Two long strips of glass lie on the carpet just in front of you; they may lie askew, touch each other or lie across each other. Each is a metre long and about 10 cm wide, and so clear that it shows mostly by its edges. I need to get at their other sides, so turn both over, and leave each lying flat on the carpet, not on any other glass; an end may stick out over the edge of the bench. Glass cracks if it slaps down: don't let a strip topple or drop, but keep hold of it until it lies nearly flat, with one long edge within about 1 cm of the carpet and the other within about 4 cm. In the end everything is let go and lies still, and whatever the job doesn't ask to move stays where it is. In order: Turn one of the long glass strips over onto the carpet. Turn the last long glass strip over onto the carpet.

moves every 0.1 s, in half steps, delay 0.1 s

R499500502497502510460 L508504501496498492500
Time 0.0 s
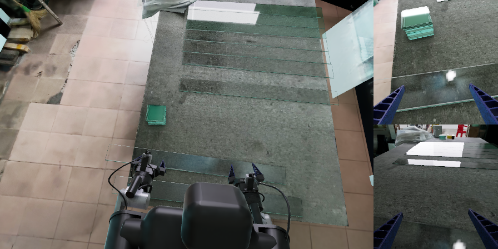C567 R574795319493525597600498507103e580749189 L462800328518559579597503476103e441756209

R499500502494504519460 L517508499490494484500
R496496505488506530460 L529512501483490476500
R496494507484506537470 L539514502478486470500e479514540
R494490511482510545482 L549516503473482466500e482518551
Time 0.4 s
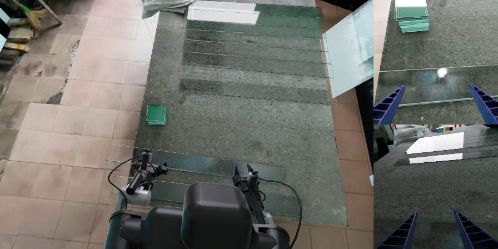C567 R573796319492531595599516503053e583749190 L467802327522564574598487483103e443758212

R496492511479512548493 L556520501469482467500
R496492513479514548500 L564518503465476466500
R496492513477516547500 L562518503464472468500e529524562
R494490513475518547500 L563516505465470472500e524518564
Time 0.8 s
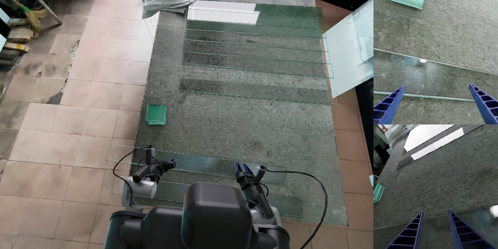C567 R572796321488543590586549488040e586751194 L478806327528574561592461505103e446762223

R496490513473518546500 L563520501463472478500
R496490513472520543500 L568518503463470478500
R498490514470520541500 L564520503462466482500e540508565
R496490513468522540500e519520560 L558520502462464486500e515502572
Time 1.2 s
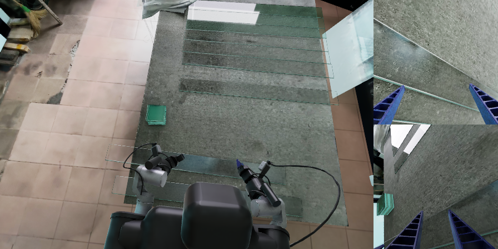C567 R570795322484557580563569464040e585755202 L491810327529584546579452538103e454765236

R498490514467524538500e526516569 L556520501463466490500
R496490513464522533500 L554522500464464493500
R496492513463524532500 L554520500464462493500e512490573
R498492512479514519500e511508552 L530512499480480496500e491492549
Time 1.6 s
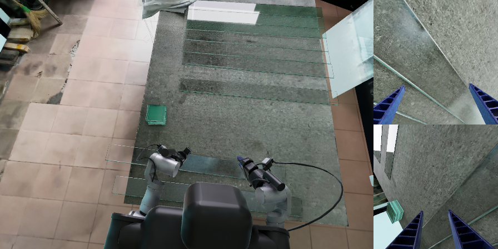C567 R569794324479572566534569436040e589759215 L502814327525592530559461571103e458765249

R499494508496504505500e507500517 L508504502e479496525
R499500504482512511500 L515512500483482501500
R497500503482510511500e508502540 L516510501484484499500e506492533
R496492513476514516500 L527510500480478498500e512488542
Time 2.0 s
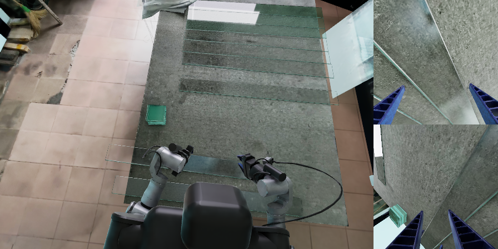C567 R569794325477577559522563426040e590760224 L506816327524595522550469581103e458764257

R499500504481512513500e508498540 L513512500485482501500e500490532
R496492513477514514500 L525512500479478500500
R496498507460522519500 L523522499470466501500
R495490515462522515500 L525520500468464500500
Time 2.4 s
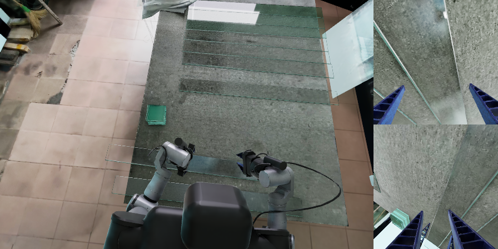C567 R568794325474584549510552415040e591760232 L509819327521597514537479590103e460762263

R496494511465520512500e533470574 L517518499472470502500e511478550
R498496508474514509500e543468549 L508514501480478502500
R503500505482508503500 L503510503489486503500
R499500502491504501500 L504504501494494500500
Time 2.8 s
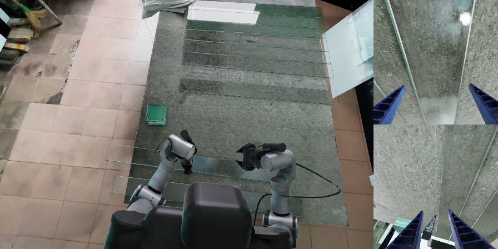C567 R567793327471591531492530405040e596755248 L513822326519598499516497599103e465758272

Re510492507 L502500501e490496512
Re510494501 Le487498508
hold
hold
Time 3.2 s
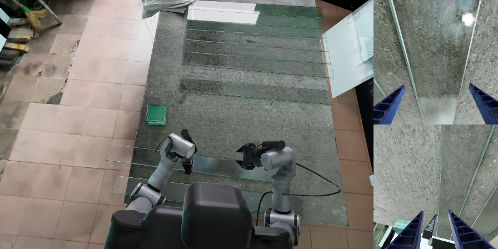C567 R567792328471592528490526404040e598754250 L514823326519598497513500599103e464757274

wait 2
L499512502
L499526502
L499528497
L499522496e477494514
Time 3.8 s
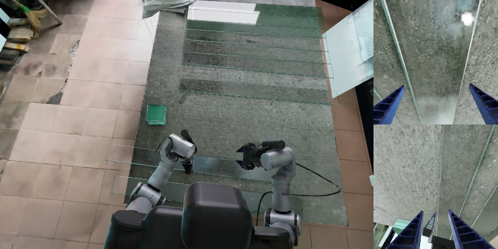C567 R567793328471592528490526404040e598754250 L514826327520598498513500599103e464757274

L499516497e471492518
L494514500
L499508497
L499504497
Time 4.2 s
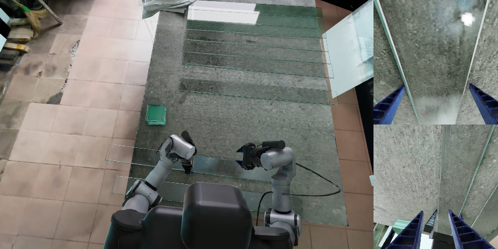C567 R567793328471592528490526404040e598754250 L514828327519598498513500599103e461756276

hold
hold
L499502497500500500479
L499502497500500500479
Re528484498 L498502499500500500486
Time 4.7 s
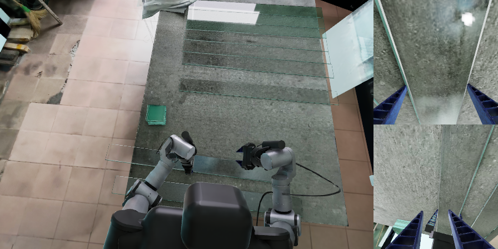C567 R567793328471592528490526404040e598753250 L514829327519598498514500599097e460756276

Re536478499 L498502499499500502486e477490520
R503504497 L498486499499500502486e469486524
L498472499
Re530480499 L503466505511502497490
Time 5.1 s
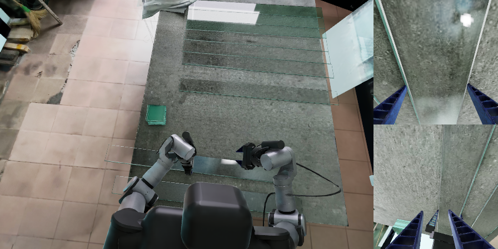C567 R567793328471592528491526404040e602751249 L513828326518598496513501599097e456755278

Re535476501 L511466512523500495490
L507470511532500493490e447512475
L507466511538500493490e440510471
L507464511542502494490
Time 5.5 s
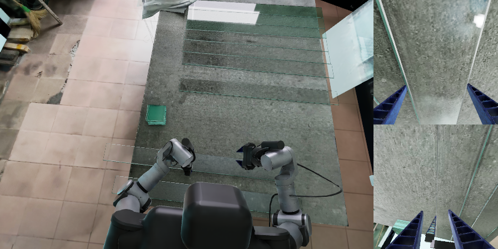C567 R567793328472592528491526404040e605749249 L512823328520597513512485598097e450757274

Re527478502 L512464508542502492490
Re527478502 L510466509540502492490
L508468509540502492490
R482492509496500501500 L508470509540500492490
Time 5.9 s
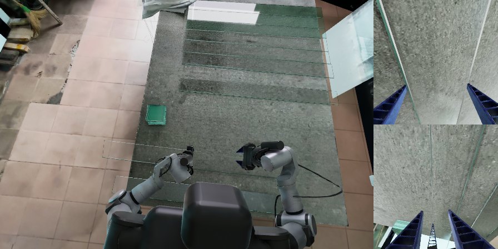C567 R567793327471592528490526404040e607747249 L512818330522589540511457590097e441760264

R472486514491500501500 L508470507540500492490
R450482524486498506500 L508472507540500494490
R437482528481500507500e488466578 L506474508540500494490
R430482530479500508500e484458583 L506476508540502492490
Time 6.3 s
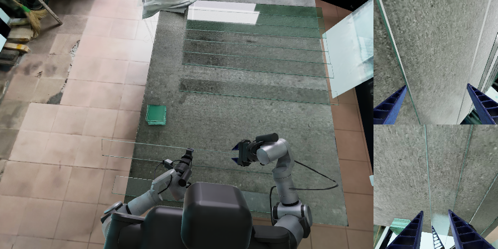C567 R559790330469593520490518402040e604745258 L512814332524573564509433574097e437762252

R435486528477500505500 L506478508540502492490
R431494524475502507500 L500486506539500496490
R428498523474502509500 L503486505539498496490
R431508518472502508500e454458565 L505488504538500493490
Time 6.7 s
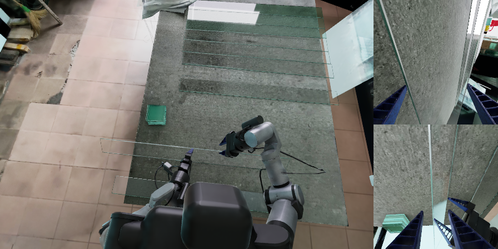C567 R544788335463593504491501400040e596739274 L512811333527551582506414551097e437763239

R432514516470502509500e451454562 L500490506538500493490
R439528512470504507500 L496496505530498497490
R439536506470506507500 L496498505523498499490
R456552499482506505494 L501498504513500500490e485502527
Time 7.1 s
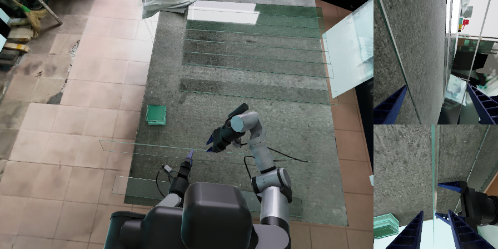C567 R528791337457589484493479402040e583733286 L512809334528529592503405530097e444763228

R472564495494506500494 L502492507e477502533
R487560494499504497486 L508484509
R491548495501504498489 L506486506
R503526503501506498494 L504486508
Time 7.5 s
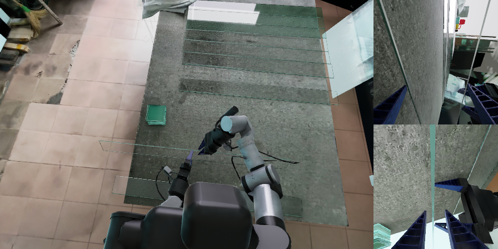C567 R520802335455587480493474404028e574733288 L512811333528527592503404527097e442764231

R511512506 L504486508e494500511
R514504509 L505488506e494500511
R512502510 L503492503
R512502510 L501496503
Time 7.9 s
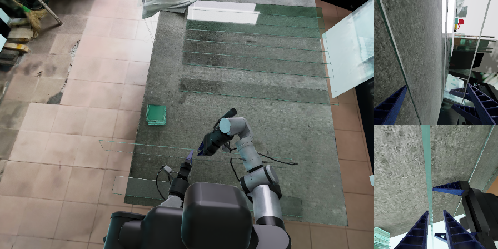C567 R519804334455587479493473404025e573734287 L512810334528526592503403526097e442764233

R512504510
R508502507
R505500504
R503500503
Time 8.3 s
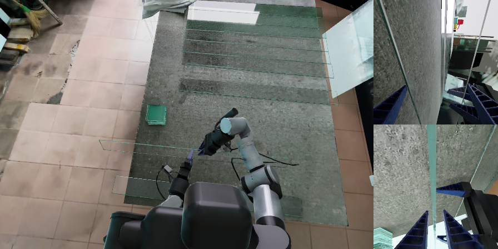C567 R520804335455587480491474404025e574734287 L512809335528525593503403526097e442764233

hold
hold
hold
R502500501500500500476
R501500503500500500476
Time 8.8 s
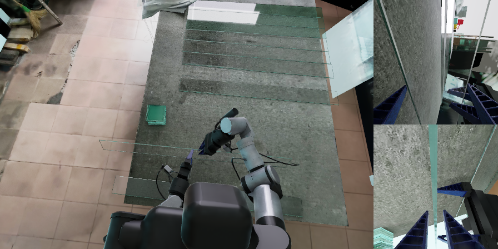C567 R520804335455587481491474404018e574734288 L512809335528525593503403526097e442764233

R499500502500500500489
hold
L499500497500500500514e487498515
L499500497500500500508e486498519
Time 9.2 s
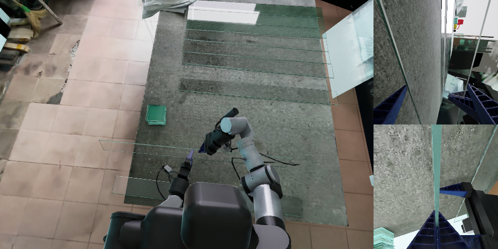C567 R521804335455587481491474404002e574734287 L512809334528525593502403526097e441764233

R505500506509500499499 L489496488500500500506
R507500511517500499499 L474498475
R513504519530500497499e556526468 L445494474496508499500
R512500523537498497499e561528459 L423498478492514498500
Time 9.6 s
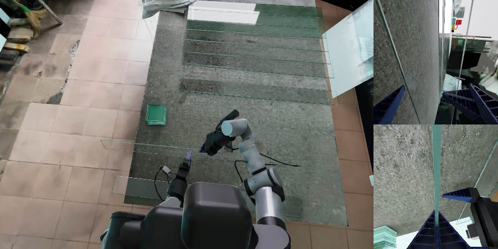C567 R522805337457589488489482402002e578737284 L509806332530524592502403525104e436762233

R510500520540496498499 L414494485479508500500
R509502519540498498499 L427494485468502502500
R502498513525500500499 L459488489477502499500
R503498511525498500499 L461490492477502501500
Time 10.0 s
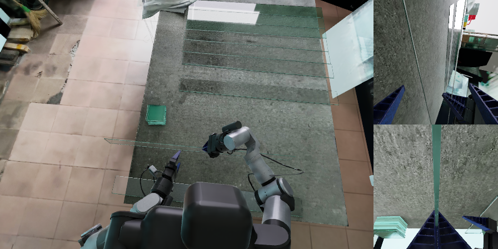C567 R526806341460591511490508401002e589743275 L495804330534537586503407538104e418753233

R505502523535498501499 L451492489465502504500
R512508523540500498499 L450482493461502504500
R509508519540500498499 L459480491461502504500
R505506518540498498499 L461482496463504505500
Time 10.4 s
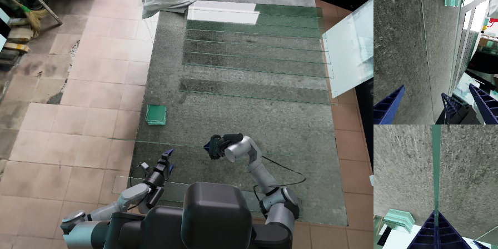C567 R528808344462588529491528404002e593746268 L487802329535553577503417556104e405743244

R505508518540498498499 L463484499463504505500
R505512516540500498499 L463484505462502507500
R507514517540500500499 L466486508462500509500
R505514516540498500499 L465488516462500509500e497426564
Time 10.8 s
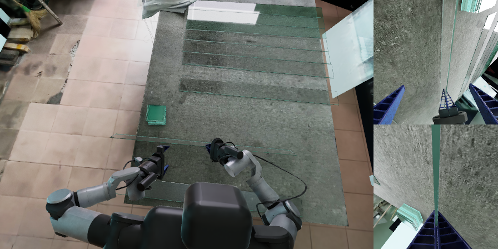C567 R531811348464577553492554416002e596752256 L481797329537572559505435576104e396725261

R505516518540498498499 L464492520462500509500e503436556
R505520516540500498499e471528447 L461494530462498507500
R506522514540500498499e463526452 L463496532462498507500
R505524506523502499514 L463502530470496509500
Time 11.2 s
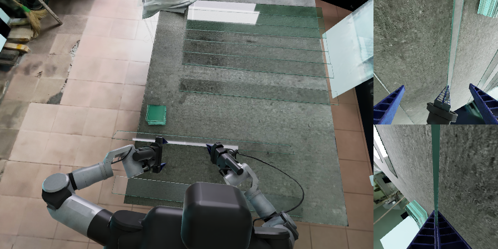C567 R532816351464560572495575435002e593757245 L479793332537586536509458590104e397712274

R503524497508502501500 L469506524477496507500
R500520494 L477510507484498505500
R499522489500500500493 L481508500492498504500
R498520493500498500494 L486510491494498505500
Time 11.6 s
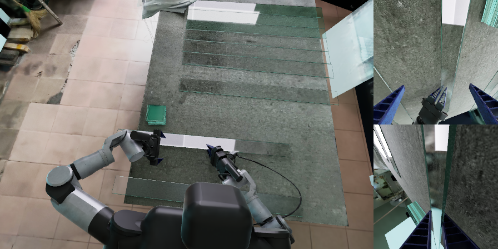C567 R533821351465552578494582443016e589760241 L476792337534591524510472595104e401710280

R497518495 L486510491494498505500
R499512496 L484510491495498503500
R501504498 L484508491495498503500
L487508494
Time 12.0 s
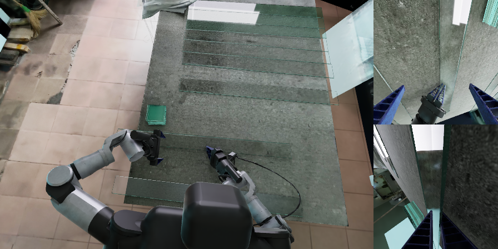C567 R533824349464552578494582443012e589760242 L475792337534591523510473596104e401710280

L493506496
L496502499
hold
hold
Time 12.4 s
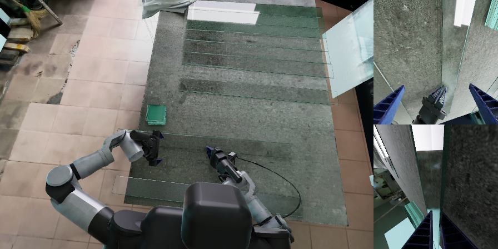C567 R533824349464552578494582443012e589760242 L474793336533592522509474596104e401710280

hold
hold
R500502494501500498504
R499502489
R497498484
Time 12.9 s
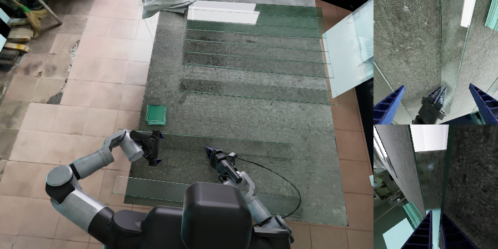C567 R533825349465553577495582442013e589760241 L474793336533592522509474596104e401710280

R494490486
R494492479
R495492475
R495486471
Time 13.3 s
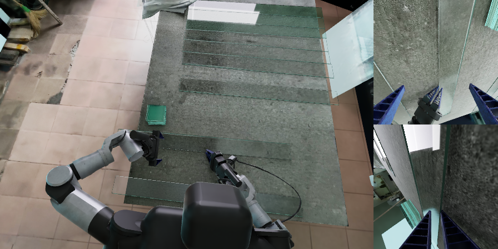C567 R532825344465553577496581442016e588761236 L474793336533592522509474596104e401710280

R494480467
R496480465493504502508
R500478466483506501508
R502468454475506500540
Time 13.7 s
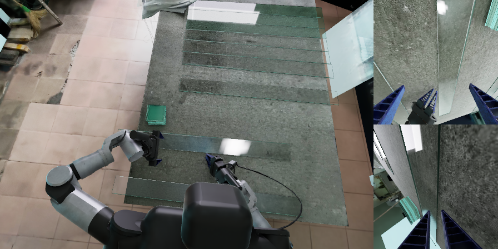C567 R532823337466556576495579439021e588761228 L474793336533592522509474596104e401710280

R503468436470506497540
R503472417466508495540
R500476408466510495540
R499486403464508493535
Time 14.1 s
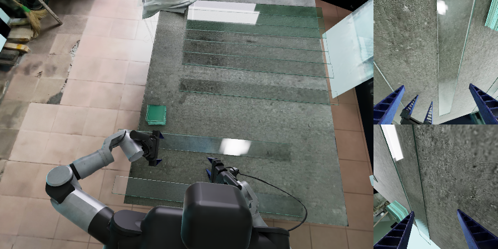C567 R533818322472574561494562422076e588760222 L474793336533592522509474596104e401710280

R500492401463508492519
R500498401461508490506
R500504401459508489500
R499510410456508486500
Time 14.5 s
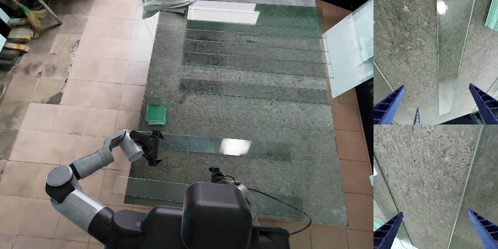C567 R534818301481590539492538408103e584761219 L474793336533592522509474596104e401710280

R500514420455508484500
R499516445462506486500
R499518462466504487500e495506563
R500514479476504490500e511500564
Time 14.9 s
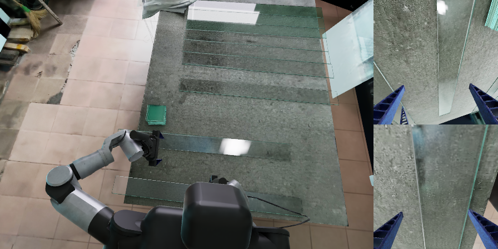C567 R534821285493599510490509401103e577763225 L474793336533592522509474596104e401710280

R504510495486502491500
R501506496493500496500
Re505498512
Re506498508
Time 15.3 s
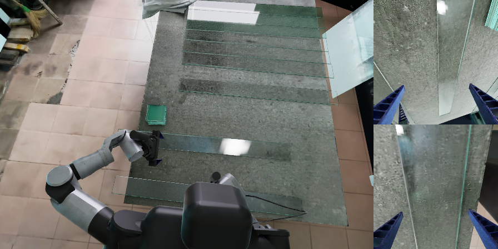C567 R534823283498600500489500401103e578763232 L474793336533592522509474596104e401710280

hold
hold
hold
R497512501
R499522502
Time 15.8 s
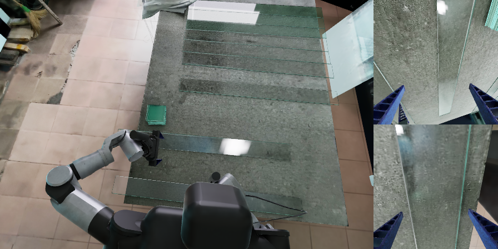C567 R534823283498600501489500401103e579763233 L474793336533592522509474596104e401710280

R501524498e525494514
R501522496e532492519
R504516501
R500512500
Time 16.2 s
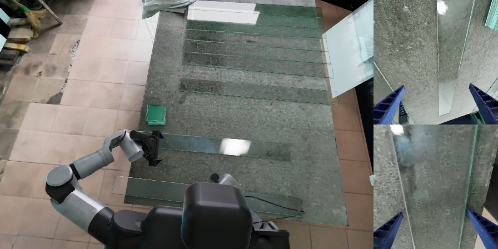C567 R534828283497600501489500401103e583762235 L474793336533592522509474596104e401710280

R501506498
Re512496510
Re512496510
hold
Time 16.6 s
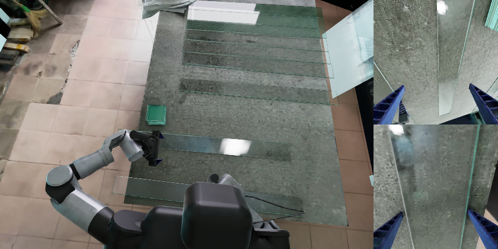C567 R534829283497600501488500401103e584762236 L474793336533592522509474596104e401710280

hold
hold
R501502498500502500479
R501502498500502500479
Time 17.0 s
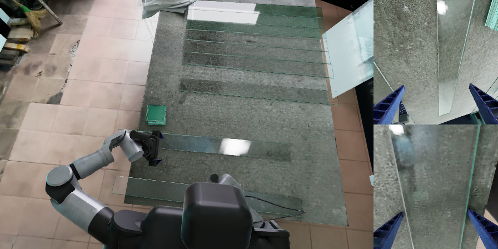C567 R534829283497600501489500401099e584762236 L474793336533592522509474596104e401710280

R502502501500500500488
R502502501500500500489e519492519
R502488501500500500489e522490524
R502472501498500499489
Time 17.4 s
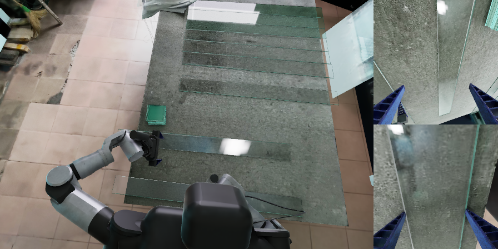C567 R534828283497600500488500401094e586761238 L474793336533592522509474596104e401710280

R499468516509500499490
R493472536523500499490
R493472548532498498490e520492502
R492468552536498499490e522492503
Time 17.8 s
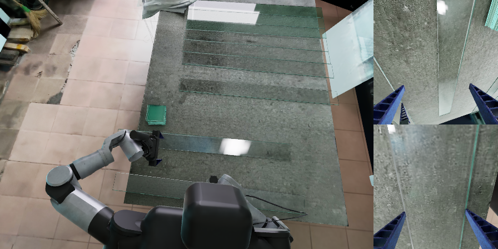C567 R535824287500600510488510401094e588760239 L474793336533592522509474596104e401710280

R491466562540498498490
R489468560540498498490
R490472558540498498490
R490474558540498498490
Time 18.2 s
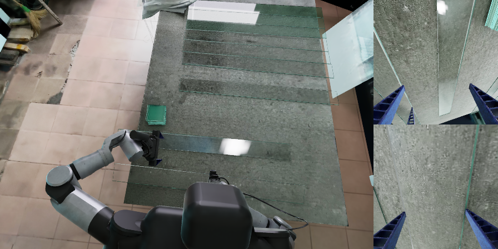C567 R534818299503593537490537408094e591759238 L474793336533592522509474596104e401710280

R488476557539498498490 L513494504496500501460
R489478555539498498490 L529488507492500499460
R489480555539498498490e488506477 L557482512487500496460
R489482555539498498490e484508476 L569480514480498496469
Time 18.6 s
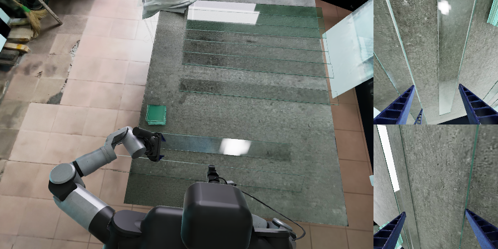C567 R533814310504580559491559420094e591759237 L476792337533593519510477597071e403710282

R490484551539500498490 L579480517478500497481
R490484551539500496490 L577482516478500497493
R487488548539498496490 L578490512476500497500
R487488546539498496490 L577496508474500496500
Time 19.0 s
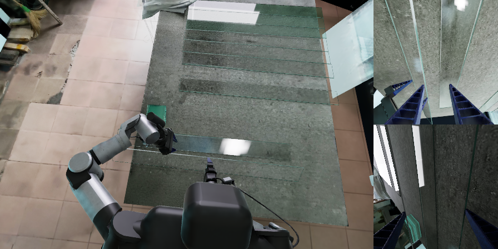C567 R532811322506558581494582443094e588761233 L493788339535594502509495599041e417715295

R491492543539498496490 L578506504472498495500
R491492541539498496490 L577514501470498497500
R492494531531498495490 L571526493468500496500
R493494523524500497490 L568532490470498497500
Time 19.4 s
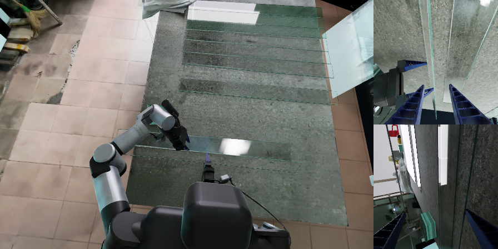C567 R530810330507536593496593464094e584762233 L507790339538591485509513599041e434719303

R495492515513500498490 L549552486482496498493
R497490510 L536564484494498500493
R498488506 L522560484499500502486
R498490506 L520548483500500500489
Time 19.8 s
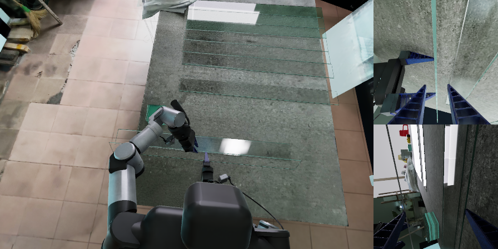C567 R530810332507527596498596473094e581763235 L518799336540588473509526596035e450723305

R498488506 L509526490500500500494
R498488506 L502512494
R499490504
R499494502
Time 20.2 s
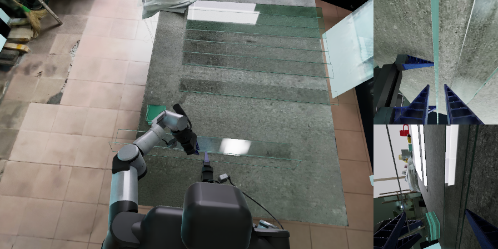C567 R529810332507527596498596473094e581763235 L521804334540588473509526596025e453726304

hold
hold
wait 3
L500500500500500500475
L500500500500500500475
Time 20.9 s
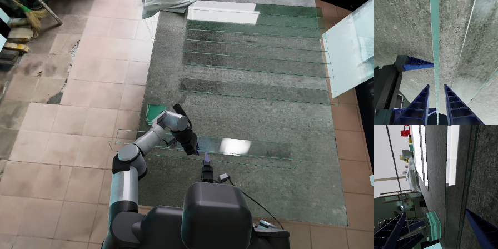C567 R529809333507526596498597474094e581763235 L521805334539588473509526596025e453726303

L500500500500500500488
hold
R500500500500500500514
R500500500500500500510
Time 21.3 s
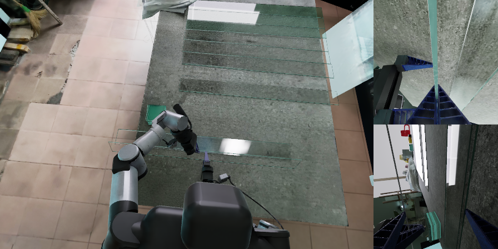C567 R529809333507526596498597474095e582762235 L521805334539588472509526596003e452726303

R505498485501488504507 L499500496509500499498
R513498471498478506500 L499500489516500497498
R539494464498470508500 L497502482528500496498
R561496465494464511500 L500498473535502494498
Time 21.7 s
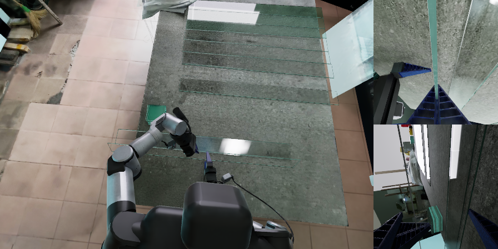C567 R530807331499524597498597476104e588761234 L520805334539589478509520598003e447727302

R579498462492478504500 L506496466538504493498
R575494461491490501500 L507500464538504493498
R566496450489496503500 L504500468538504493498
R572498445489496501500 L504502468538504493498
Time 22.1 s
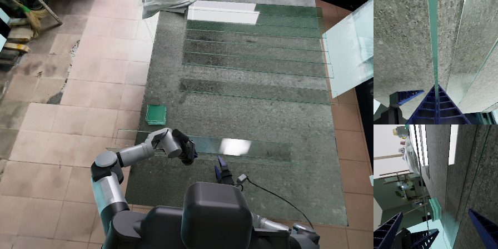C567 R544804325482527595496596472104e610749232 L518807331541591504508493599003e431728297

R562498438489496503500 L505504470538504493498
R561500433487496500500 L506506468538504493498
R555500427487496502500 L507508471536502493498e475558433
R555502427485494501500e539432464 L505510470536502493498e481564422
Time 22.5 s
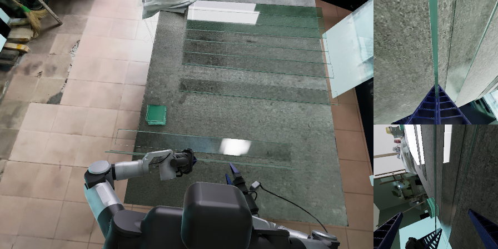C567 R558800313478532592496594466104e623735226 L517810326543584532509461592003e422735287

R545506443485494501500 L506510475536500493498
R542508461487496502500 L505512477538502493498
R526508479492498499500 L506518475536502493498
R512512487 L506520475536500493498
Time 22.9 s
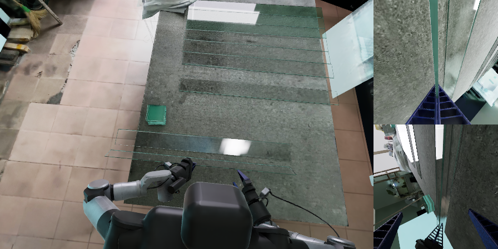C567 R566799304474538589496591460104e628724222 L517813322546571554508436577003e420747270

R503510490 L503524478538500493498e514550383
R505512491 L500526481537500495498
R505512491 L496530486520498498509
R507512492 L495530490
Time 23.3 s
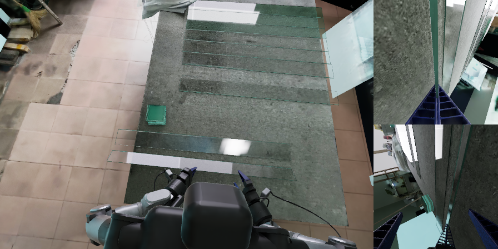C567 R566800303474538588496591459104e629723222 L518818318549553569506419558003e423756250

R504508495 L497522495501500498514
R503504497 L495528488
L496524492e513508473
L499518496500500500493e514508475
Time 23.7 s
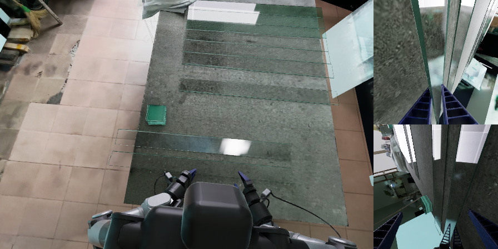C567 R567801303474540588496591458104e629723222 L517823316549552570506418557016e425758244

L499510497500498500492
L497502501500498500495
hold
hold
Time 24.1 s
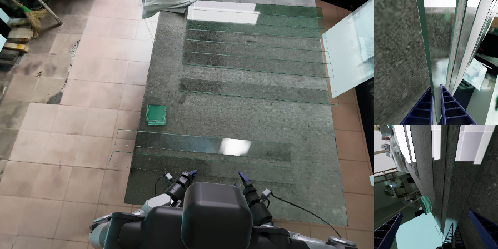C567 R567801303474540588496591458104e629723222 L517825316549552570506418557012e427759241

hold
L499500496500500500514
L499500491
L499498485
L500496481501500498491
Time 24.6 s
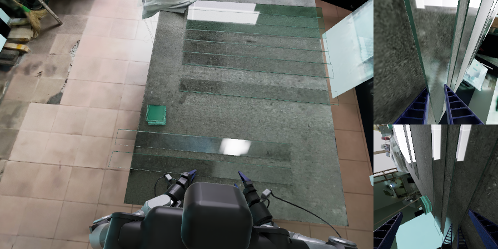C567 R567801303474540588496591458104e629723222 L517825314549552570506418557025e427759240

L498496474501500498490
L499496470500500500494
L494490467498502499500
L484484464497504497500
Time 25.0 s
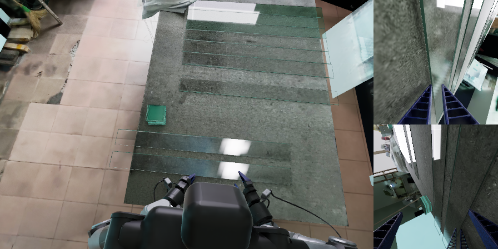C567 R567801303474540588496591458104e629723222 L516825309549553570505418558017e425758236

L466470476490504497514
L456452492484504497514
L446428506482506498529
L442418505480508498521
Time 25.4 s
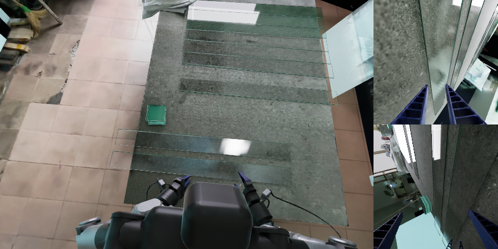C567 R567801303474540588496591458104e629723222 L507819306551558564505424565034e414750240

L452430506484506497522e431422545
L467446504490504497512e456440526
L485472501494502498507
L497490501
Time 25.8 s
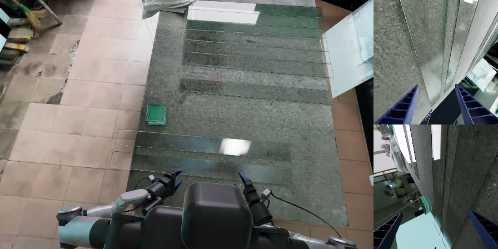C567 R567801303474540588496591458104e629723222 L498807307553564555506432573060e401737249

hold
hold
hold
hold
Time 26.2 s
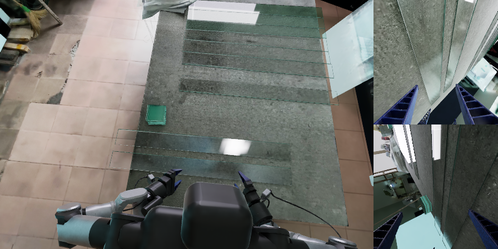C567 R567801303474540588496591458104e629723222 L498806307554564555507432573061e400736250

hold
hold
hold
hold
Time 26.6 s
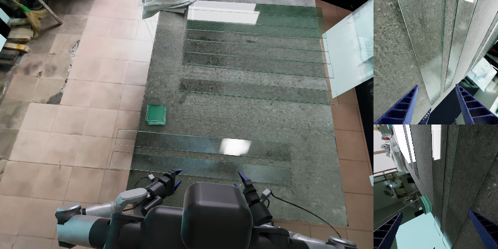C567 R567801303474540588496591458104e629723222 L498806307554564555507432573061e400736250

hold
hold
hold
hold
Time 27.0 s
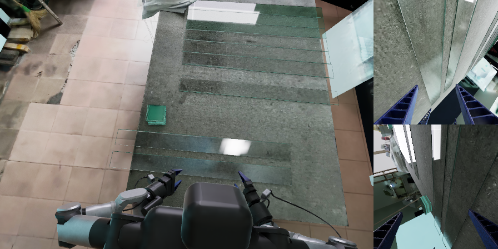C567 R567801303474540588496591458104e629723222 L498806307554564555507432573061e400736250

hold
hold
hold
hold
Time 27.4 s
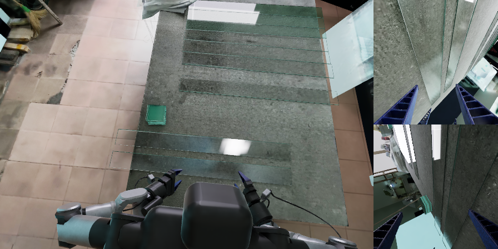C567 R567801303474540588496591458104e629723222 L498806307554564555507432573061e400736250

done
